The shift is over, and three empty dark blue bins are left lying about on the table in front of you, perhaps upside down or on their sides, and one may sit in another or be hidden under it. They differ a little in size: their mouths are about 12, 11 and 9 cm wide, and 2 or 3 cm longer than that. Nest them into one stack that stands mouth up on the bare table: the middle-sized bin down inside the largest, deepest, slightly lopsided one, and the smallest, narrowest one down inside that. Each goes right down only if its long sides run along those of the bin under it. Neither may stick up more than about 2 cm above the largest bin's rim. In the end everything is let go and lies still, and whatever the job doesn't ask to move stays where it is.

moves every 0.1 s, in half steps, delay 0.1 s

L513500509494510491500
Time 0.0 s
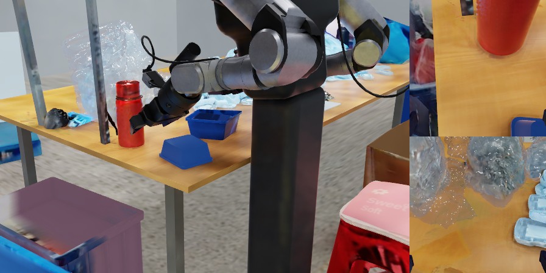C518 R509586652418525551553503584104e618538582 L458591554449560562576498565103e535525466

L524502518489520482500
L518492526487526481500
L514490525487526481500
L511488528486526482500
L513490529483526483500
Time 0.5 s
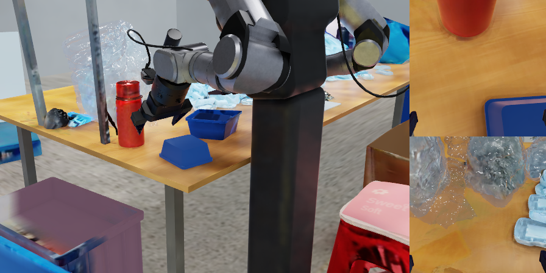C518 R509586652418525551553503584104e618538582 L465591558472574561586490551103e517530462

L514488532483526483500
L515486533482526484500
L519490531478524486500
L525492531476522485500
L531492525472518487500
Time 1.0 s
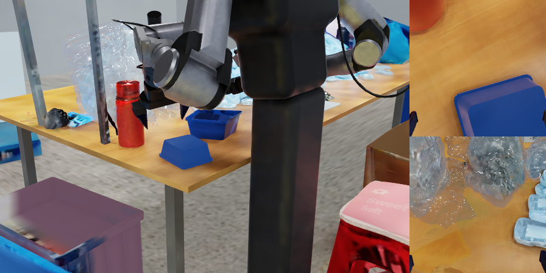C518 R509586652418525551553503584104e618538582 L471589565499587549593483533103e490539473

L536494519470516490500
L544500508468508494500e424506586
L546506494465500497500e434500580
L541512481467492501500
L537516477470484503500
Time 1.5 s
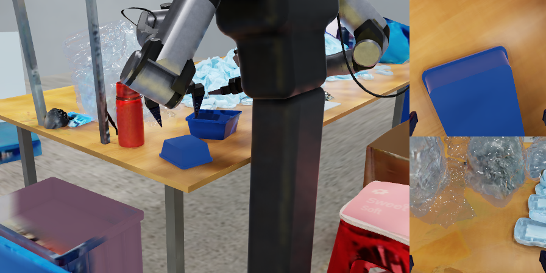C518 R509586652418525551553503584104e618538582 L481590566508597522593485534103e470542494

L519512484482490504500e438464531
L511512485485488507500e452472532
L513516482482480507500
L511512485486488505500
L506514492493494502500e477482518
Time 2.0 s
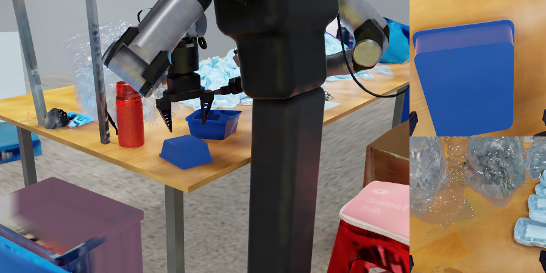C518 R509586652418525551553503584104e618538582 L486593562502600505587496550103e460537503

L502518494494494501500e477480511
L499518494496496502500
L500514497496496502500
L502514497e480482510
L502514497497496500500e473476513
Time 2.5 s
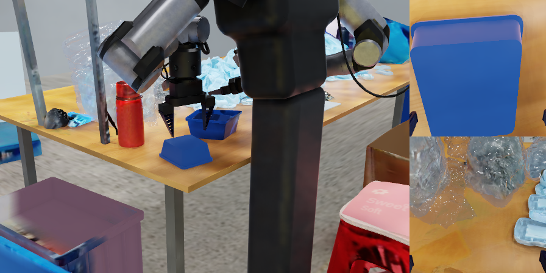C518 R509586652418525551553503584104e618538582 L487597561501600502584498554103e456535505

L496512495
L500512497497496500500
L500508497e488488509
Le487486508
hold
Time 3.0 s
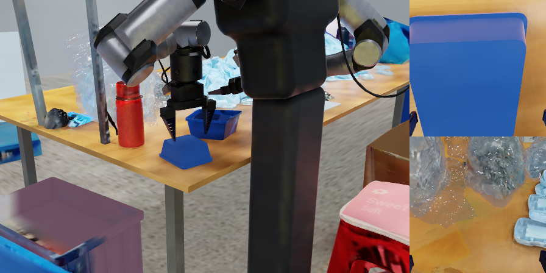C518 R509586652418525551553503584104e618538582 L488599560501600500583499556103e453532507

hold
hold
L490506497
L480512493500500503500
L486518492
L498520496e484482505
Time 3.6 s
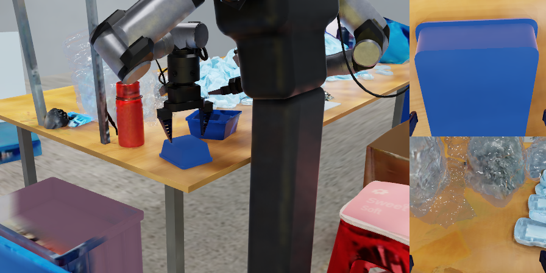C518 R509586652418525551553503584104e618538582 L485600560499600501583500556103e451530507

L501520498e483480510
L496518499
L498520499
L498520499
L501514498498500499460
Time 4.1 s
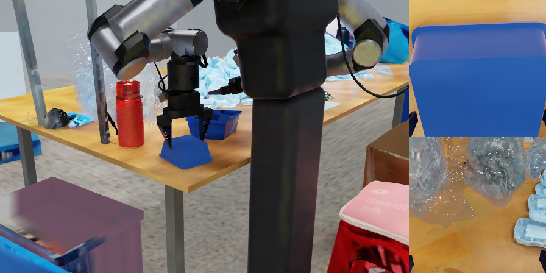C518 R509586652418525551553503584104e618538582 L485605559499600500583501556103e450528507

L504506498498500499460e495494504
L503502500500500500460e495494504
L501502498500500500460
L501502498500500500460
R499492477488498499460 L503472500504498495490
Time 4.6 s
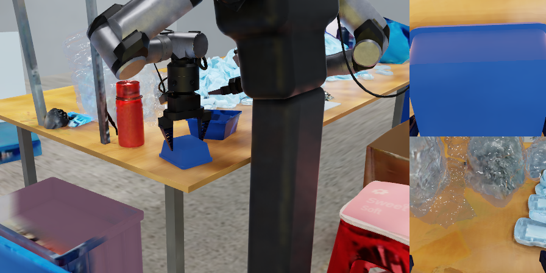C518 R509586652418525551553503584104e618538582 L485606559499600500583501556095e449527507

R499484457477496498460 L503442500506496492490
R497480453468492499460 L501444508513492482490
R498484462466492500475 L501460513519488474490
R498484466467492498487 L498470509519484471490
R496484468467492498500 L503470510519484471490
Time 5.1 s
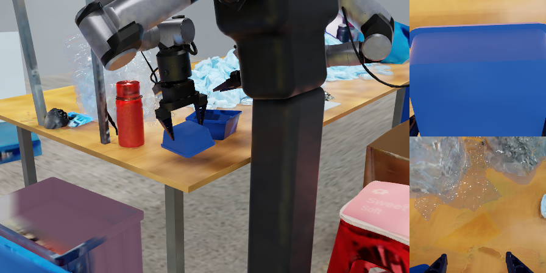C518 R509584642416538539550523584048e624533588 L486596560515598510577483561095e446520498

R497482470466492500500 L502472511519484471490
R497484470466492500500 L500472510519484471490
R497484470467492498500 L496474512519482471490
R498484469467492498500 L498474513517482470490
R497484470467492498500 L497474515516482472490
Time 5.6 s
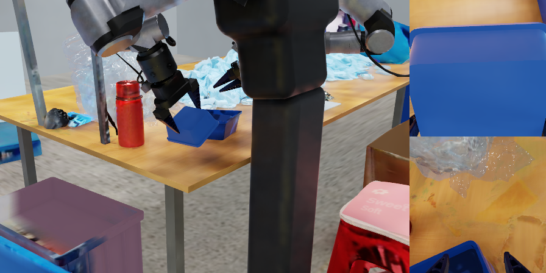C518 R508580634415549519545549574046e629528603 L487588563538587530559452565095e447510483

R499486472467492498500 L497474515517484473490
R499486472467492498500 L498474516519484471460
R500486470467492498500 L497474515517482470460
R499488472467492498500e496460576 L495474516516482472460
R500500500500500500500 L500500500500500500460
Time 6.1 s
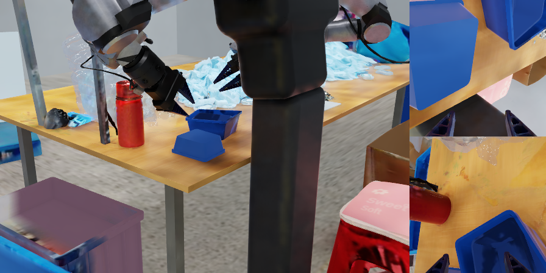C518 R508577625415553496541570558046e630522618 L488580568554568549534429562034e451508475

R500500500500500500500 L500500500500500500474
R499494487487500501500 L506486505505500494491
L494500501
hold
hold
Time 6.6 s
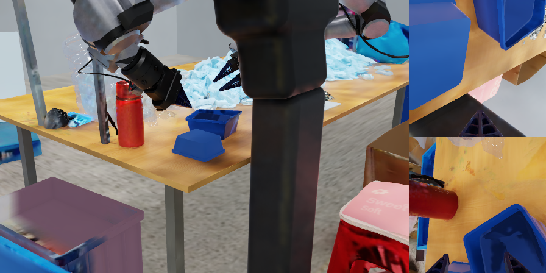C518 R508576624415553494541572555046e630519623 L488579568555566551531427561000e452509475

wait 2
L519520504500506510540
L541542508499512519540
L553538509490516520540
L540530510481514523540
L522522514475512524540
L512518514473510520540
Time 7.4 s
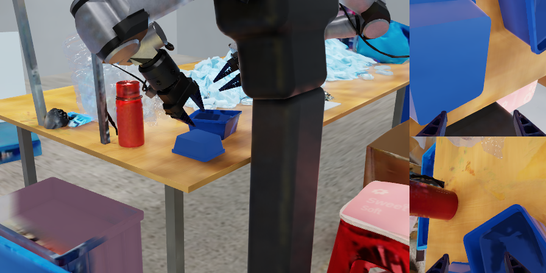C518 R508576624415553494541573555046e630519623 L495589570545581538548442566063e449515484

L501516516471510519531
L493516512469508519517
L489516512469506519506
L487516511469506519500
L488514509467508518500
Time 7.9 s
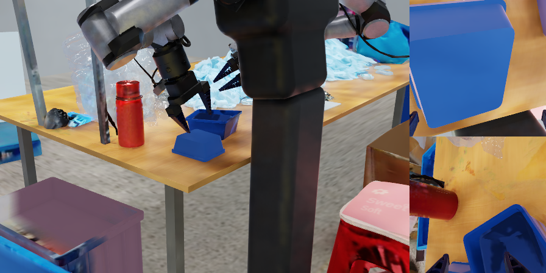C518 R508576624415553494541573555046e630519623 L494593573532594510560472574102e446522507

L487514508467508518500
L492516504476504512500
L497514500488502506500
L499514494490500503500
L500512497493500502500
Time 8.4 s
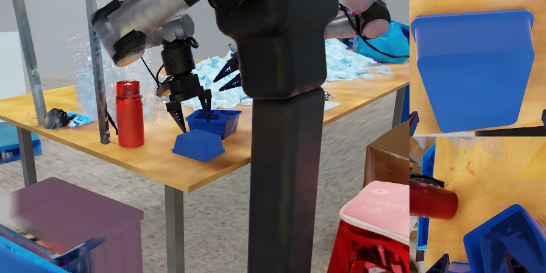C518 R508576624415553494541573555046e630519623 L492597574522597489565494575102e447523526

L500514497493502502500
L500514497492502504500e499490524
L500508497493502502500e496484522
hold
hold
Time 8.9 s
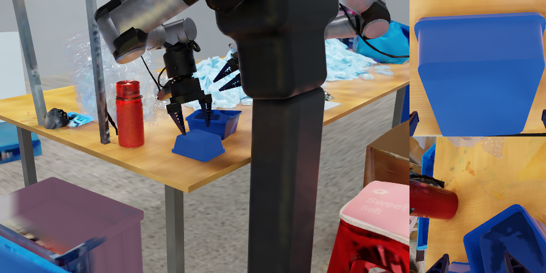C518 R508576624415553494541573555046e630519623 L492599574519597483566500575102e448522530

hold
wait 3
L506508499
L508516499
L508520496
L506520495
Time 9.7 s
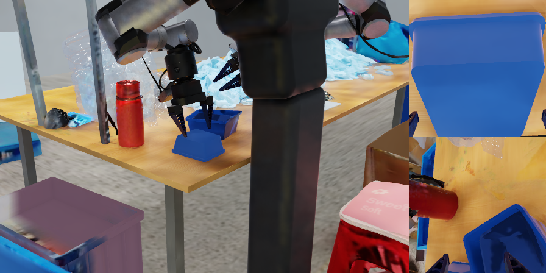C518 R508576624415553494541573555046e630519623 L493601574519597483566500575102e449523531

L505520494
L504520495
L504520495
L504520495
L504512495500498500460
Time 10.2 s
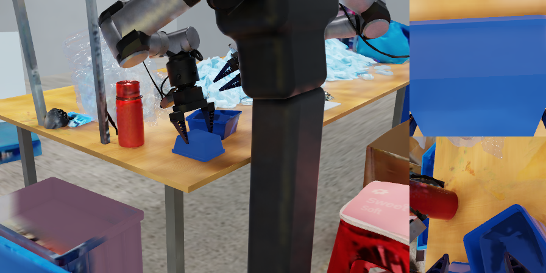C518 R508576624415553494541573555046e630519623 L494606573519597483566500575102e450525530

L502504497500498500460
L501502498500500500460
L501500498500500500460
L501500498500500500460
R493492492496494502500 L500472497504500498490
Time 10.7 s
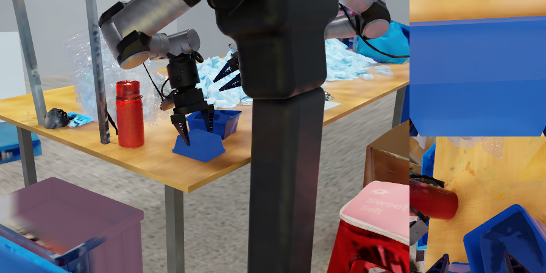C518 R508576624415553494541573555046e630518624 L494607573519597483566500575095e450525529

R488482486490488503500 L501442496508498496490
R493488492496492502500 L498456499507498498490
R495492494495490504500 L500468500518498493490
R492488487486486505500 L501468496529496487490
R490488493486484505500 L502462491535496483490
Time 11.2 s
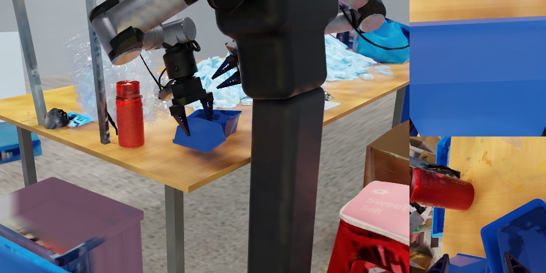C518 R506573621415549482534578553046e627515632 L494597572524597494564489576095e446521521

R492490491486484505500 L505462489535496483490
R492490491486484505500 L504460491535494483490
R489484495485484507500 L503460492535494483490
R489484495485484507500 L499458494533496485490
R488486493485484507500 L499458494533496485490
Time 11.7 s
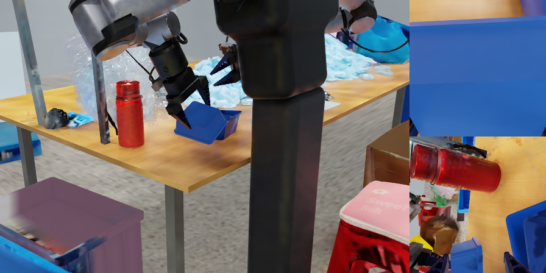C518 R504569618417541463522586546046e622516637 L495587571538589525557456569095e444514495

R489486492485484507500 L498458499535494483490
R488484493486484505500 L497458500533494482490
R488484493486484505500 L494456505532494484490
R490484490485484507500 L490458510531492485490
R491486488485484507500 L488460513532492484490
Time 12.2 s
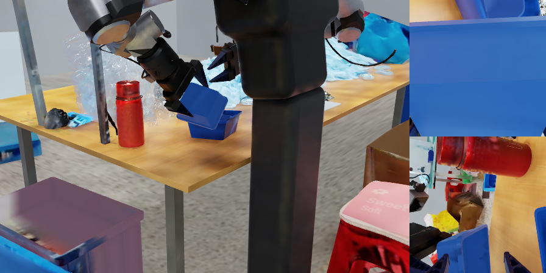C518 R501565615422531445512593536046e614524639 L495575572549569553546428552095e448504477

R488486489485484507500 L487458515532492484490
R488486489485484507500 L484458518531492485490
R490486490485484507500 L486458522532494484490
R490486490484484505500 L487458525533494482490
R490486490484484505500 L485456527532492484490
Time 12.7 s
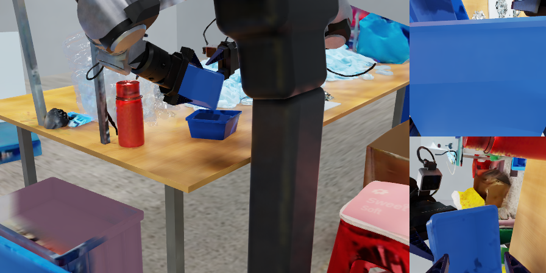C518 R499561612430518431502597524046e604529641 L493563578555542572531409528095e456508469

R489486487485482507500 L485456527532492484490
R489486487485482507500 L487456528533494485490e550570502
R488486489485484507500 L485458527532494484490
R492488491486486505500 L485460524529494484490
R495492494490490503500 L488474516520496490490
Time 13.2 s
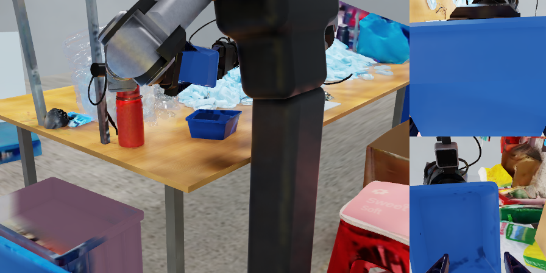C518 R497558609441505420494599510046e592534642 L490551585555510583517401500095e467523469

R495492494493494502500 L493480512512498494490
R493492492495494504500 L495478511511498495490
R494492491496494502500 L496478509510498497490
R496494495 L495482506507498498490
R499494494496498502500 L496486505507500498490
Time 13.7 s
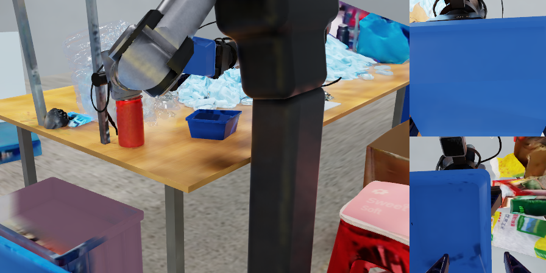C518 R496556608445500416492600505046e586535643 L488546588553498585511401490095e471529471

R498494493 L498488503507500498490
R496496495497496500500 L496488505
R498494496 L496488505504500498490
R496494495498496503500 L498486503505500496490
R498496496 L499492502
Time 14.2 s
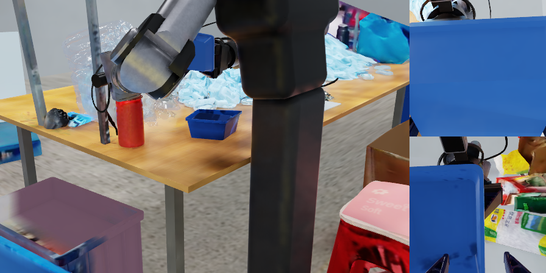C518 R495555607447498415492600503046e584535643 L488543589553492584509401486095e471531472

hold
hold
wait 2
R493500475498500499500
R486502455498502496500
R482502447
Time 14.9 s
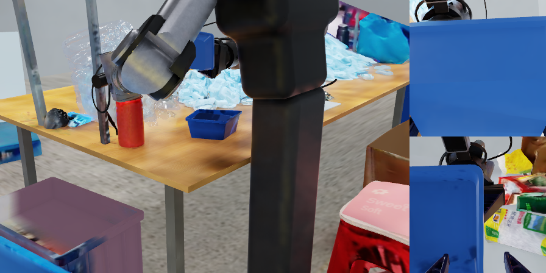C518 R494554604447497415491600501046e583536642 L488542589553491584508402485095e471531473

R479500455
R482498464
R486500472
R492500484500500500460
R498500493500500500460
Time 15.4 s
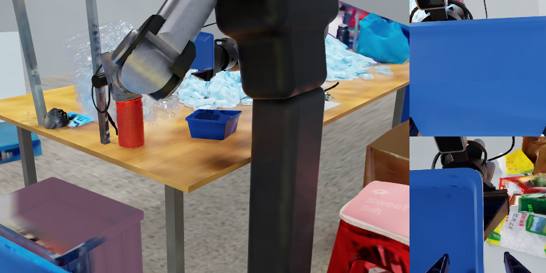C518 R489554595447497415492600501039e583539639 L488542589553491584508402485095e471531473

R501500498500500500468
R501502498500500500488
hold
hold
hold
L500500500500500500514
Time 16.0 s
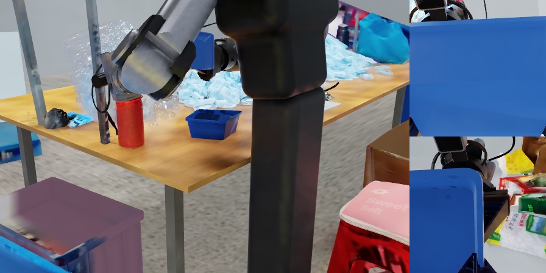C518 R489554595447497415492600501002e582539639 L488542589553491584508402485095e471531473

L500500500500500500509
L500500500500500500508
hold
hold
hold
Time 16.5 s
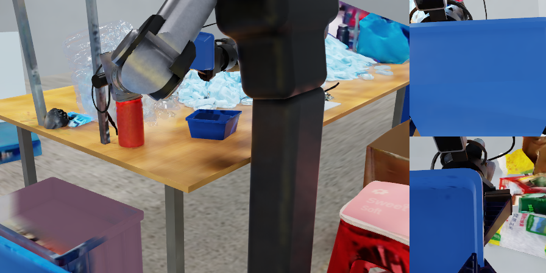C518 R489554595447497415492600501002e583538639 L488542589553491584508402485102e471531472

hold
R510496527501500498499 L482504477499498502500
R518492553504500498499 L466508455495498504500
R526492569515502493499 L468518479481496509500
R534492565524502491499 L481520513472496511500
R528492543519502494499 L494506518481500509500
R529494541519502494499 L498510526480500510500
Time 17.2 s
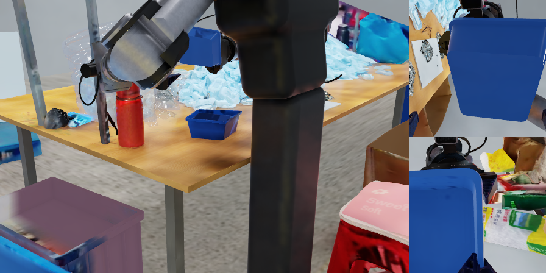C518 R495553607447508416497599512002e588532645 L481545587551505586514401498102e467524469

R538496550524502491499 L497520538473496513500
R530494544519502494499 L500510530483498510500e463474517
R530496540519500494499 L505514531481500509500
R542500548524500491499 L504524542473498510500
R534496545520502493499 L503514537480500510500
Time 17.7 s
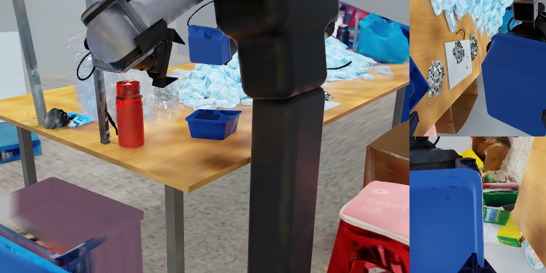C518 R504553618447527419504595530002e595523650 L480550595546527584522404519102e456516474

R536500542520502493499 L506518536480500510460
R542504551524502491499 L505530544473496513460
R534500542519502494499 L507516535482500511460
R533504539520502493499 L512522531479500512460
R542512548527502490499 L509538539471496513460
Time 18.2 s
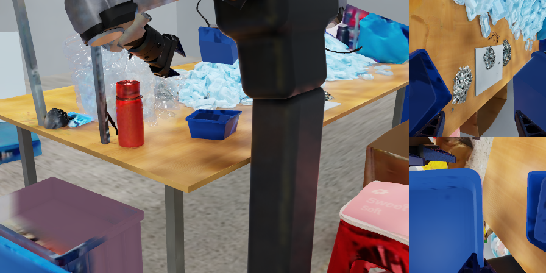C518 R513553629448545427510588547002e603512654 L481556605541548578529412538051e443506488

R527506535519502494499 L509520529482500511472e479490559
R526508529518500493499 L512524524479500512488e489506556
R534516538525500489499 L510540527469496512500
R535522543533502489499 L517538527469498515500
R531526535533502489499 L513542519468496516500
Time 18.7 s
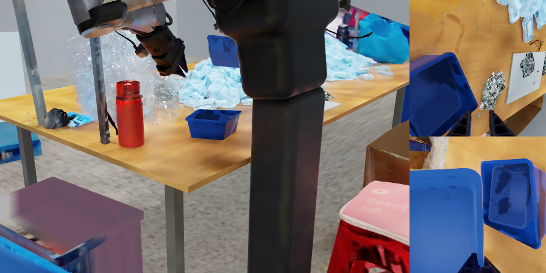C518 R522557639452564440518574565002e609503655 L484565612533569565537428559017e438504506

R525528526531502488499e521474495 L516544509467496515500
R522530521531502488499e516478495 L516544502467496515500
R515534516530502490499 L518544493467494515500
R513536512530502490499 L518542489467494515500
R512538507531502488499 L517542483465496517500
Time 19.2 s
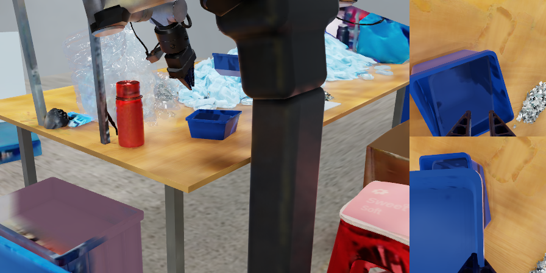C518 R527566646459583463526550582002e613496654 L488576612520589541541454579017e440506528

R512538504529500487499 L515540479465496517500
R509536504528500489499 L514540478467496515500e535514570
R505530506527500490499 L510538480469496515500e537516562
R504518501516498495499 L505524486481496509500
R506512502510498497499 L500522497492498504500
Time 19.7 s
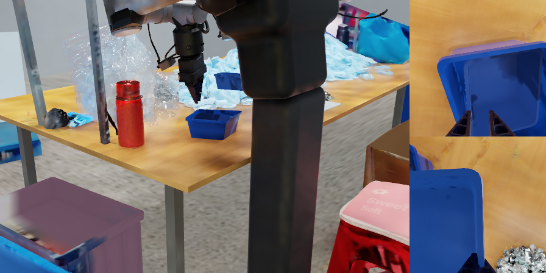C518 R530575649468594486532525592002e613494655 L493586607507599515543484589017e447508545

R507512510510500497499 L498524499495498504500
R508512509507500498499 L501524498
R505510506504502498499 L500520497
R506508505504502498499 L500518497497498500500
R505506504504500498499 L501516498
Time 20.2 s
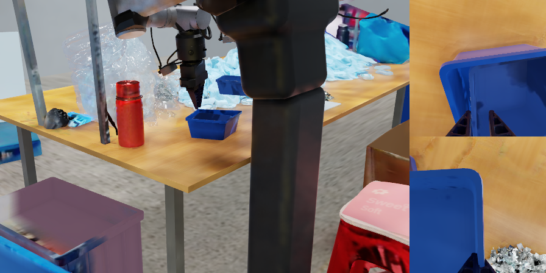C518 R532578651470595492532518593002e613494654 L493591607505599511542488590017e449510548

R505506504504500498499 L498514499
R504506505504500498499 L498514499497500500500
R504506505504500498499 L501514498
R502504504 L501510498
L498506499
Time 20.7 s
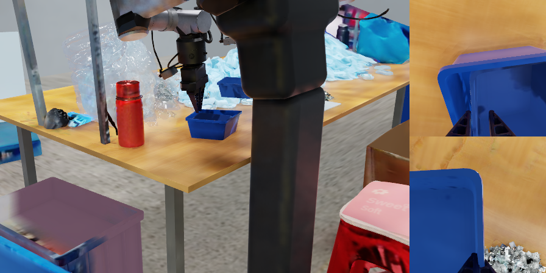C518 R533580652471596496533514593002e613495654 L493594607504599510542489590017e451511549

hold
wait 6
L501510496
L500520493499500502500
L502524494
L502520501
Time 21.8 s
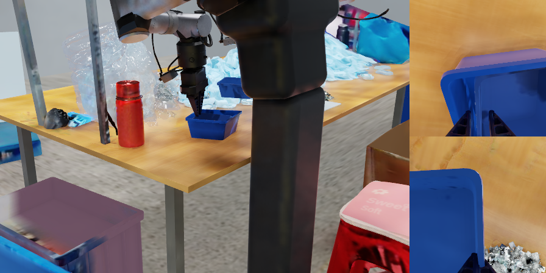C518 R533580652471596496533514593002e613495654 L493597606504600509542490590017e451513549

L499520502
L499520502
L502518501
L502518501
L502518501
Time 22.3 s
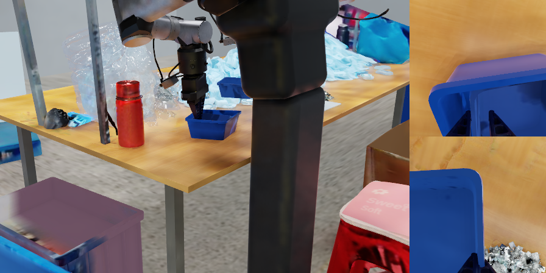C518 R533580652471596496533514593002e613495654 L493602607504600509542490590016e453515549

L502518501
L500510500500500500483
L498504499500500500483
L498502499500500500494
hold
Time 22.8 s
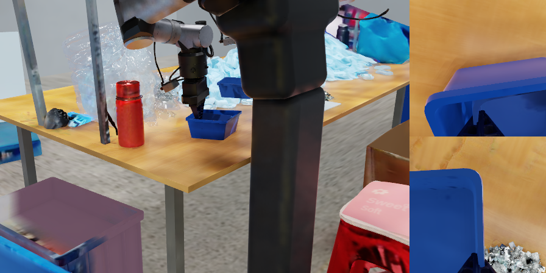C518 R533580652471596496533514593002e613495654 L493604607504599509542490590002e454516549

hold
hold
L498470499
L498440499
L498442506
L499442504e493486500
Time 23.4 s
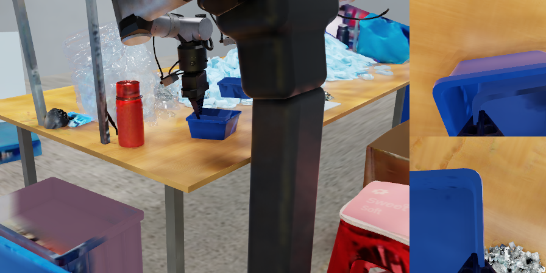C518 R533580652471596496533514593002e612495654 L493598607504600509542490590002e452513549

L500432500e490482500
L502428504
R486498485 L493442480
R472498470 L484454454
R469496465 L486464448
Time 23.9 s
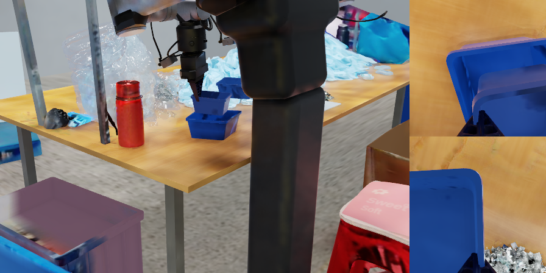C518 R532580650472596496533513593002e611497655 L492583604504600509542490590002e448508547

R467494461 L489480445
R462490454 L486492435
R458488452 L483498433
R457490454500498503499 L484500434e482508437
R457490451 L484502431e484508431
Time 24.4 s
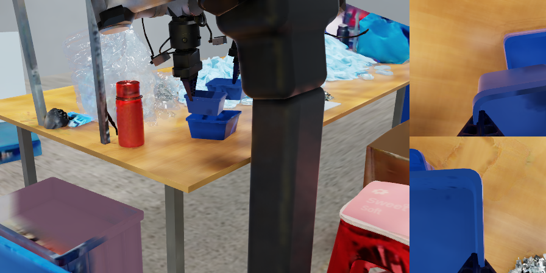C518 R522578640471596496534514593002e601507657 L488580588503600509542490590002e441506533

R459490450 L485504432
R458496452 L486502435
R459502455 L486502435
R464504458 L487502441
R476504475500500500499 L492502460
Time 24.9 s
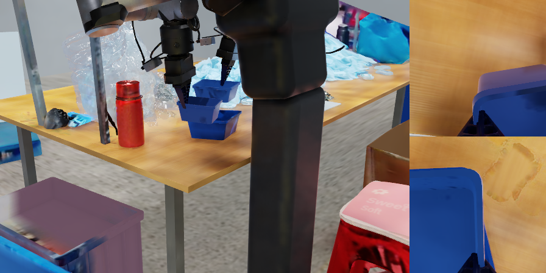C518 R512577628471596496533514593002e588516657 L483581571504600509542490590002e438505516

R488514486 L494500468
R493522492 L494498468
R496522492e494500501 L494498471
R498518493e496496502 L495498476
R498514499 L496498482
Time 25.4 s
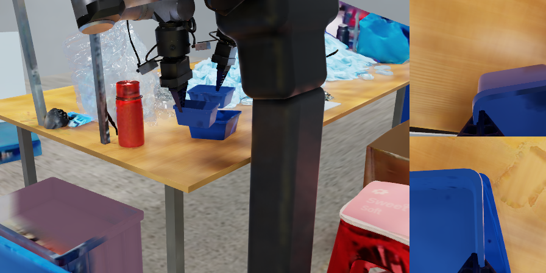C518 R509581624471595496533514593002e583519656 L481581563504600509542490590002e437502507

R498512499 L496498485
R497510498 L497498488
R500510497 L497498488e503504485
R500510497 L498498489e503504485
R498510496 L498498489
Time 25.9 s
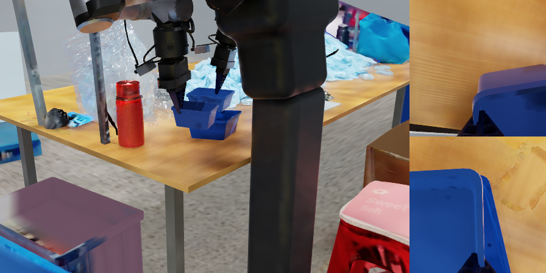C518 R508583624471596497533514593002e583520655 L480581560504600509542490590002e437501503

R500508497 L498498493
R501504498
hold
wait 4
R504520501
R509538502
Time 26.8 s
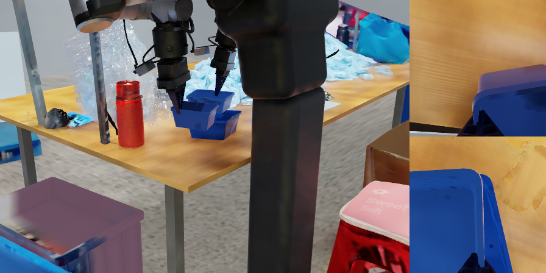C518 R508585623470595496533514593002e583521655 L480581558504600509542490590002e438501501

R512548501
R504546501
R501538498
R502530497
R501516498501500498521
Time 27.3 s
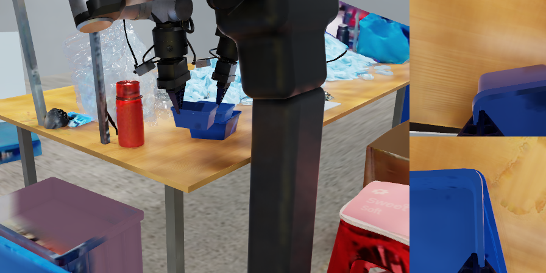C518 R509595624471595496533514593002e585524652 L480581558504600509542490590002e438501501

R501506498501500498521
R498500499500500500515
hold
hold
hold
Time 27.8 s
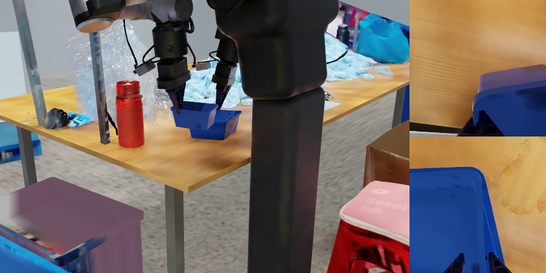C518 R509597624471596497533513593022e586524652 L480581558504600509542490590002e438501502

hold
R505472504 L507498528
R508444506 L516494556
R505446511 L513494557
R517464525 L511492555500498500498
R535472540 L514488562
R542472551 L516484573500498500498
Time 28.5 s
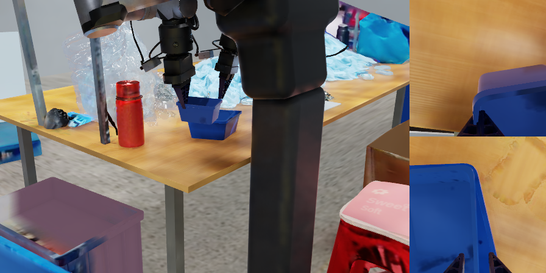C518 R513587627471596496533514593022e589519655 L484580570504600509542490590002e438505515

R528482530 L507490548
R530496534e540476497 L509492549
R541502542 L515490558499496502498
R550504557 L518486570
R531502535 L508490546
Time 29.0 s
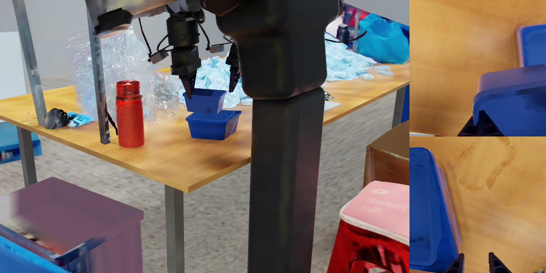C518 R522584638471596496532514594022e601509656 L488577585504600509541490591002e441507530

R531502535 L509494549
R533500539 L513498557
R540500547 L515498561
R530500534 L510498547500498500498
R517500517 L508512530
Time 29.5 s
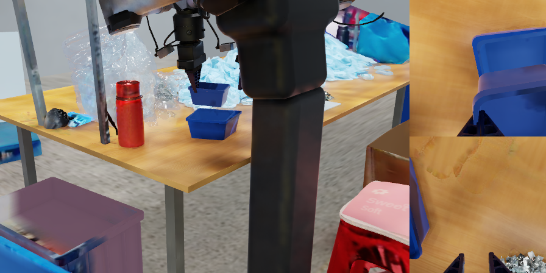C518 R530584647471596496533514594022e609499656 L491575599504599510540490591002e445507543

R506500505 L505522521
L504524515e509500514
L503520510497498500498e506498512
L501514508
L502512507
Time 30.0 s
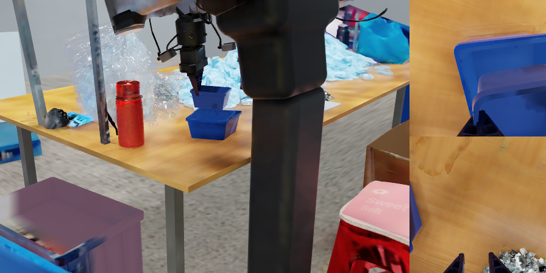C518 R532585648471596497533513593022e611497655 L493580604504600509539490591002e448508547

L501510508
L502510507
L502512507
L501512506
L500508503
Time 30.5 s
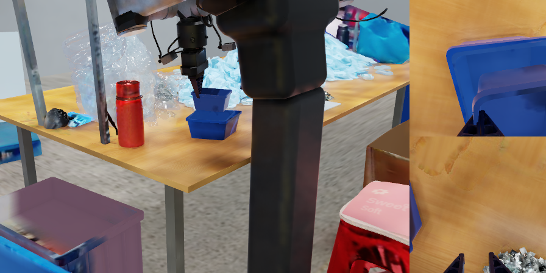C518 R532585648471596497533513593022e611497655 L493582606504600509539490591002e449509548

hold
hold
hold
L502524497500496500498
L502540494
L502534491
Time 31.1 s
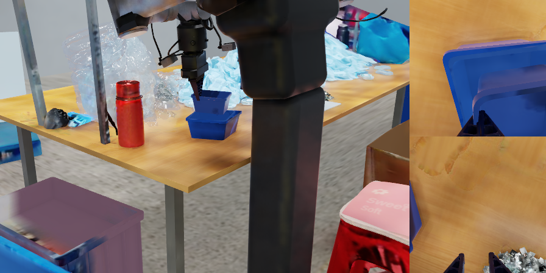C518 R532584648471596497533513593022e611497655 L493585606503599510538490592002e450510548

L501526496
L500526500
L501526498
L501522498
L501516498
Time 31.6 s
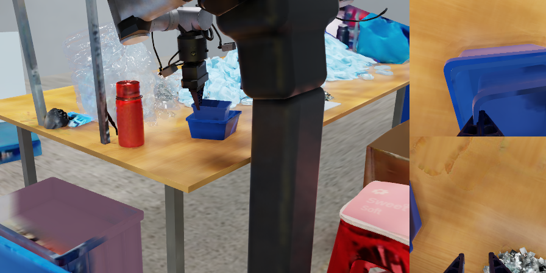C518 R532584648471596497533513593022e611497655 L493592605503600509538490592002e451514547

L500512500
L500510500
L501512498
L501514498
L500514500
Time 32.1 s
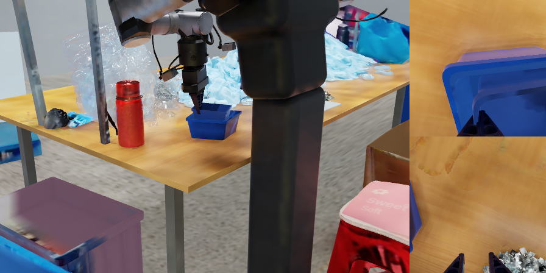C518 R532584648471596497533513593022e611497655 L493595605503600509538490592002e451515547

L498508499
L500502497500500500520e502510494
L500500500501500498520
L503500500501500498515
hold
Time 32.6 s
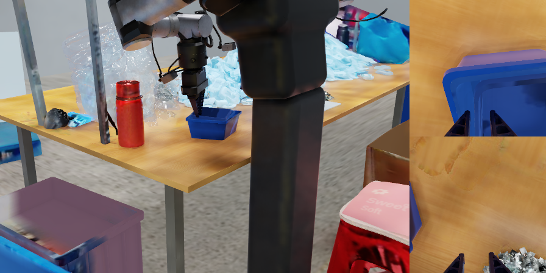C518 R532584648471596497533513593022e611497655 L493597605504599509538490592019e452517546

hold
hold
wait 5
R500500500500500500540 L498470496
R500500500500500500540 L495440489
R500500500500500500540 L495442496
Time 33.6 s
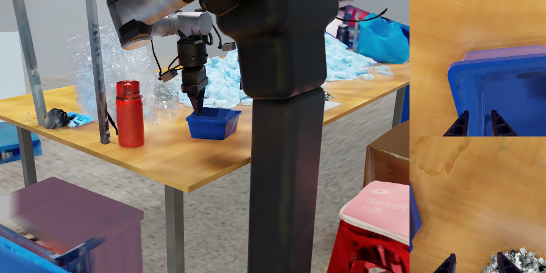C518 R532584648471596497533513593045e611497655 L493593604504600509537490592020e451516545

R500500500500500500540 L483466475500500500540
R500500500500500500536 L472480450500500500540
R500500500500500500520 L470484443500500500540
R500500500500500500506 L484488461500502500540
L485494469500500500538e490506466
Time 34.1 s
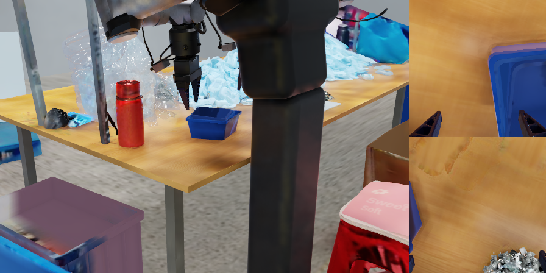C518 R532584648471596497533513593102e611497655 L488585595504599509537490592072e444511537

L485496469500500500523e492508464
L486498472500500500508
L488496479
L490498483
L494498488
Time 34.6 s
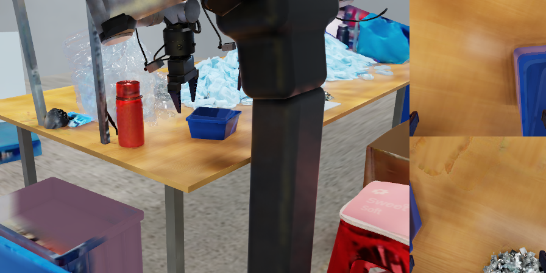C518 R532584648471596497533513593103e611497655 L484585588503600509537490592101e442511530

L495498489
L495498489
L497498490
L496498492
L496500492
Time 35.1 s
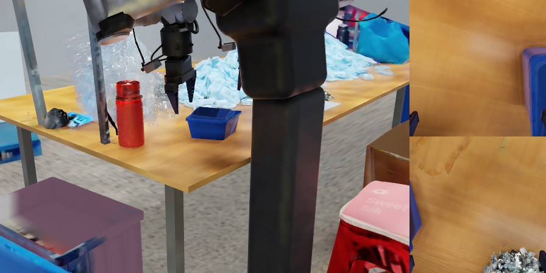C518 R532584648471596497533513593103e611497655 L482584585503600509537490592101e441510526

L498500496
hold
hold
hold
hold
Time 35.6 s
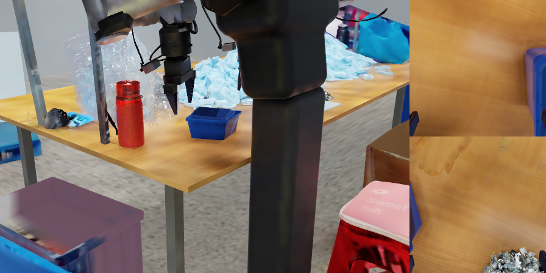C518 R532584648471596497533513593103e611497655 L482584584503600509537490592101e441510525

hold
hold
hold
hold
hold
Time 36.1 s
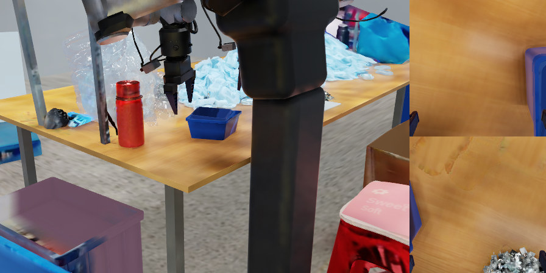C518 R532584648471596497533513593103e611497655 L482584584503600509537490592101e441510525

hold
hold
hold
hold
hold
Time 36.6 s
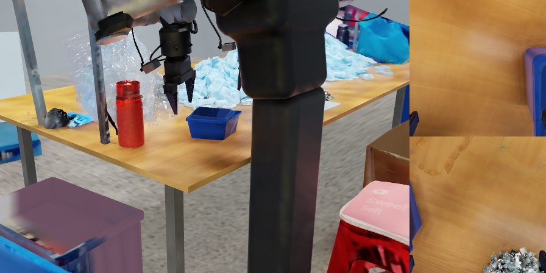C518 R532584648471596497533513593103e611497655 L482584584503600509537490592101e441510525

done
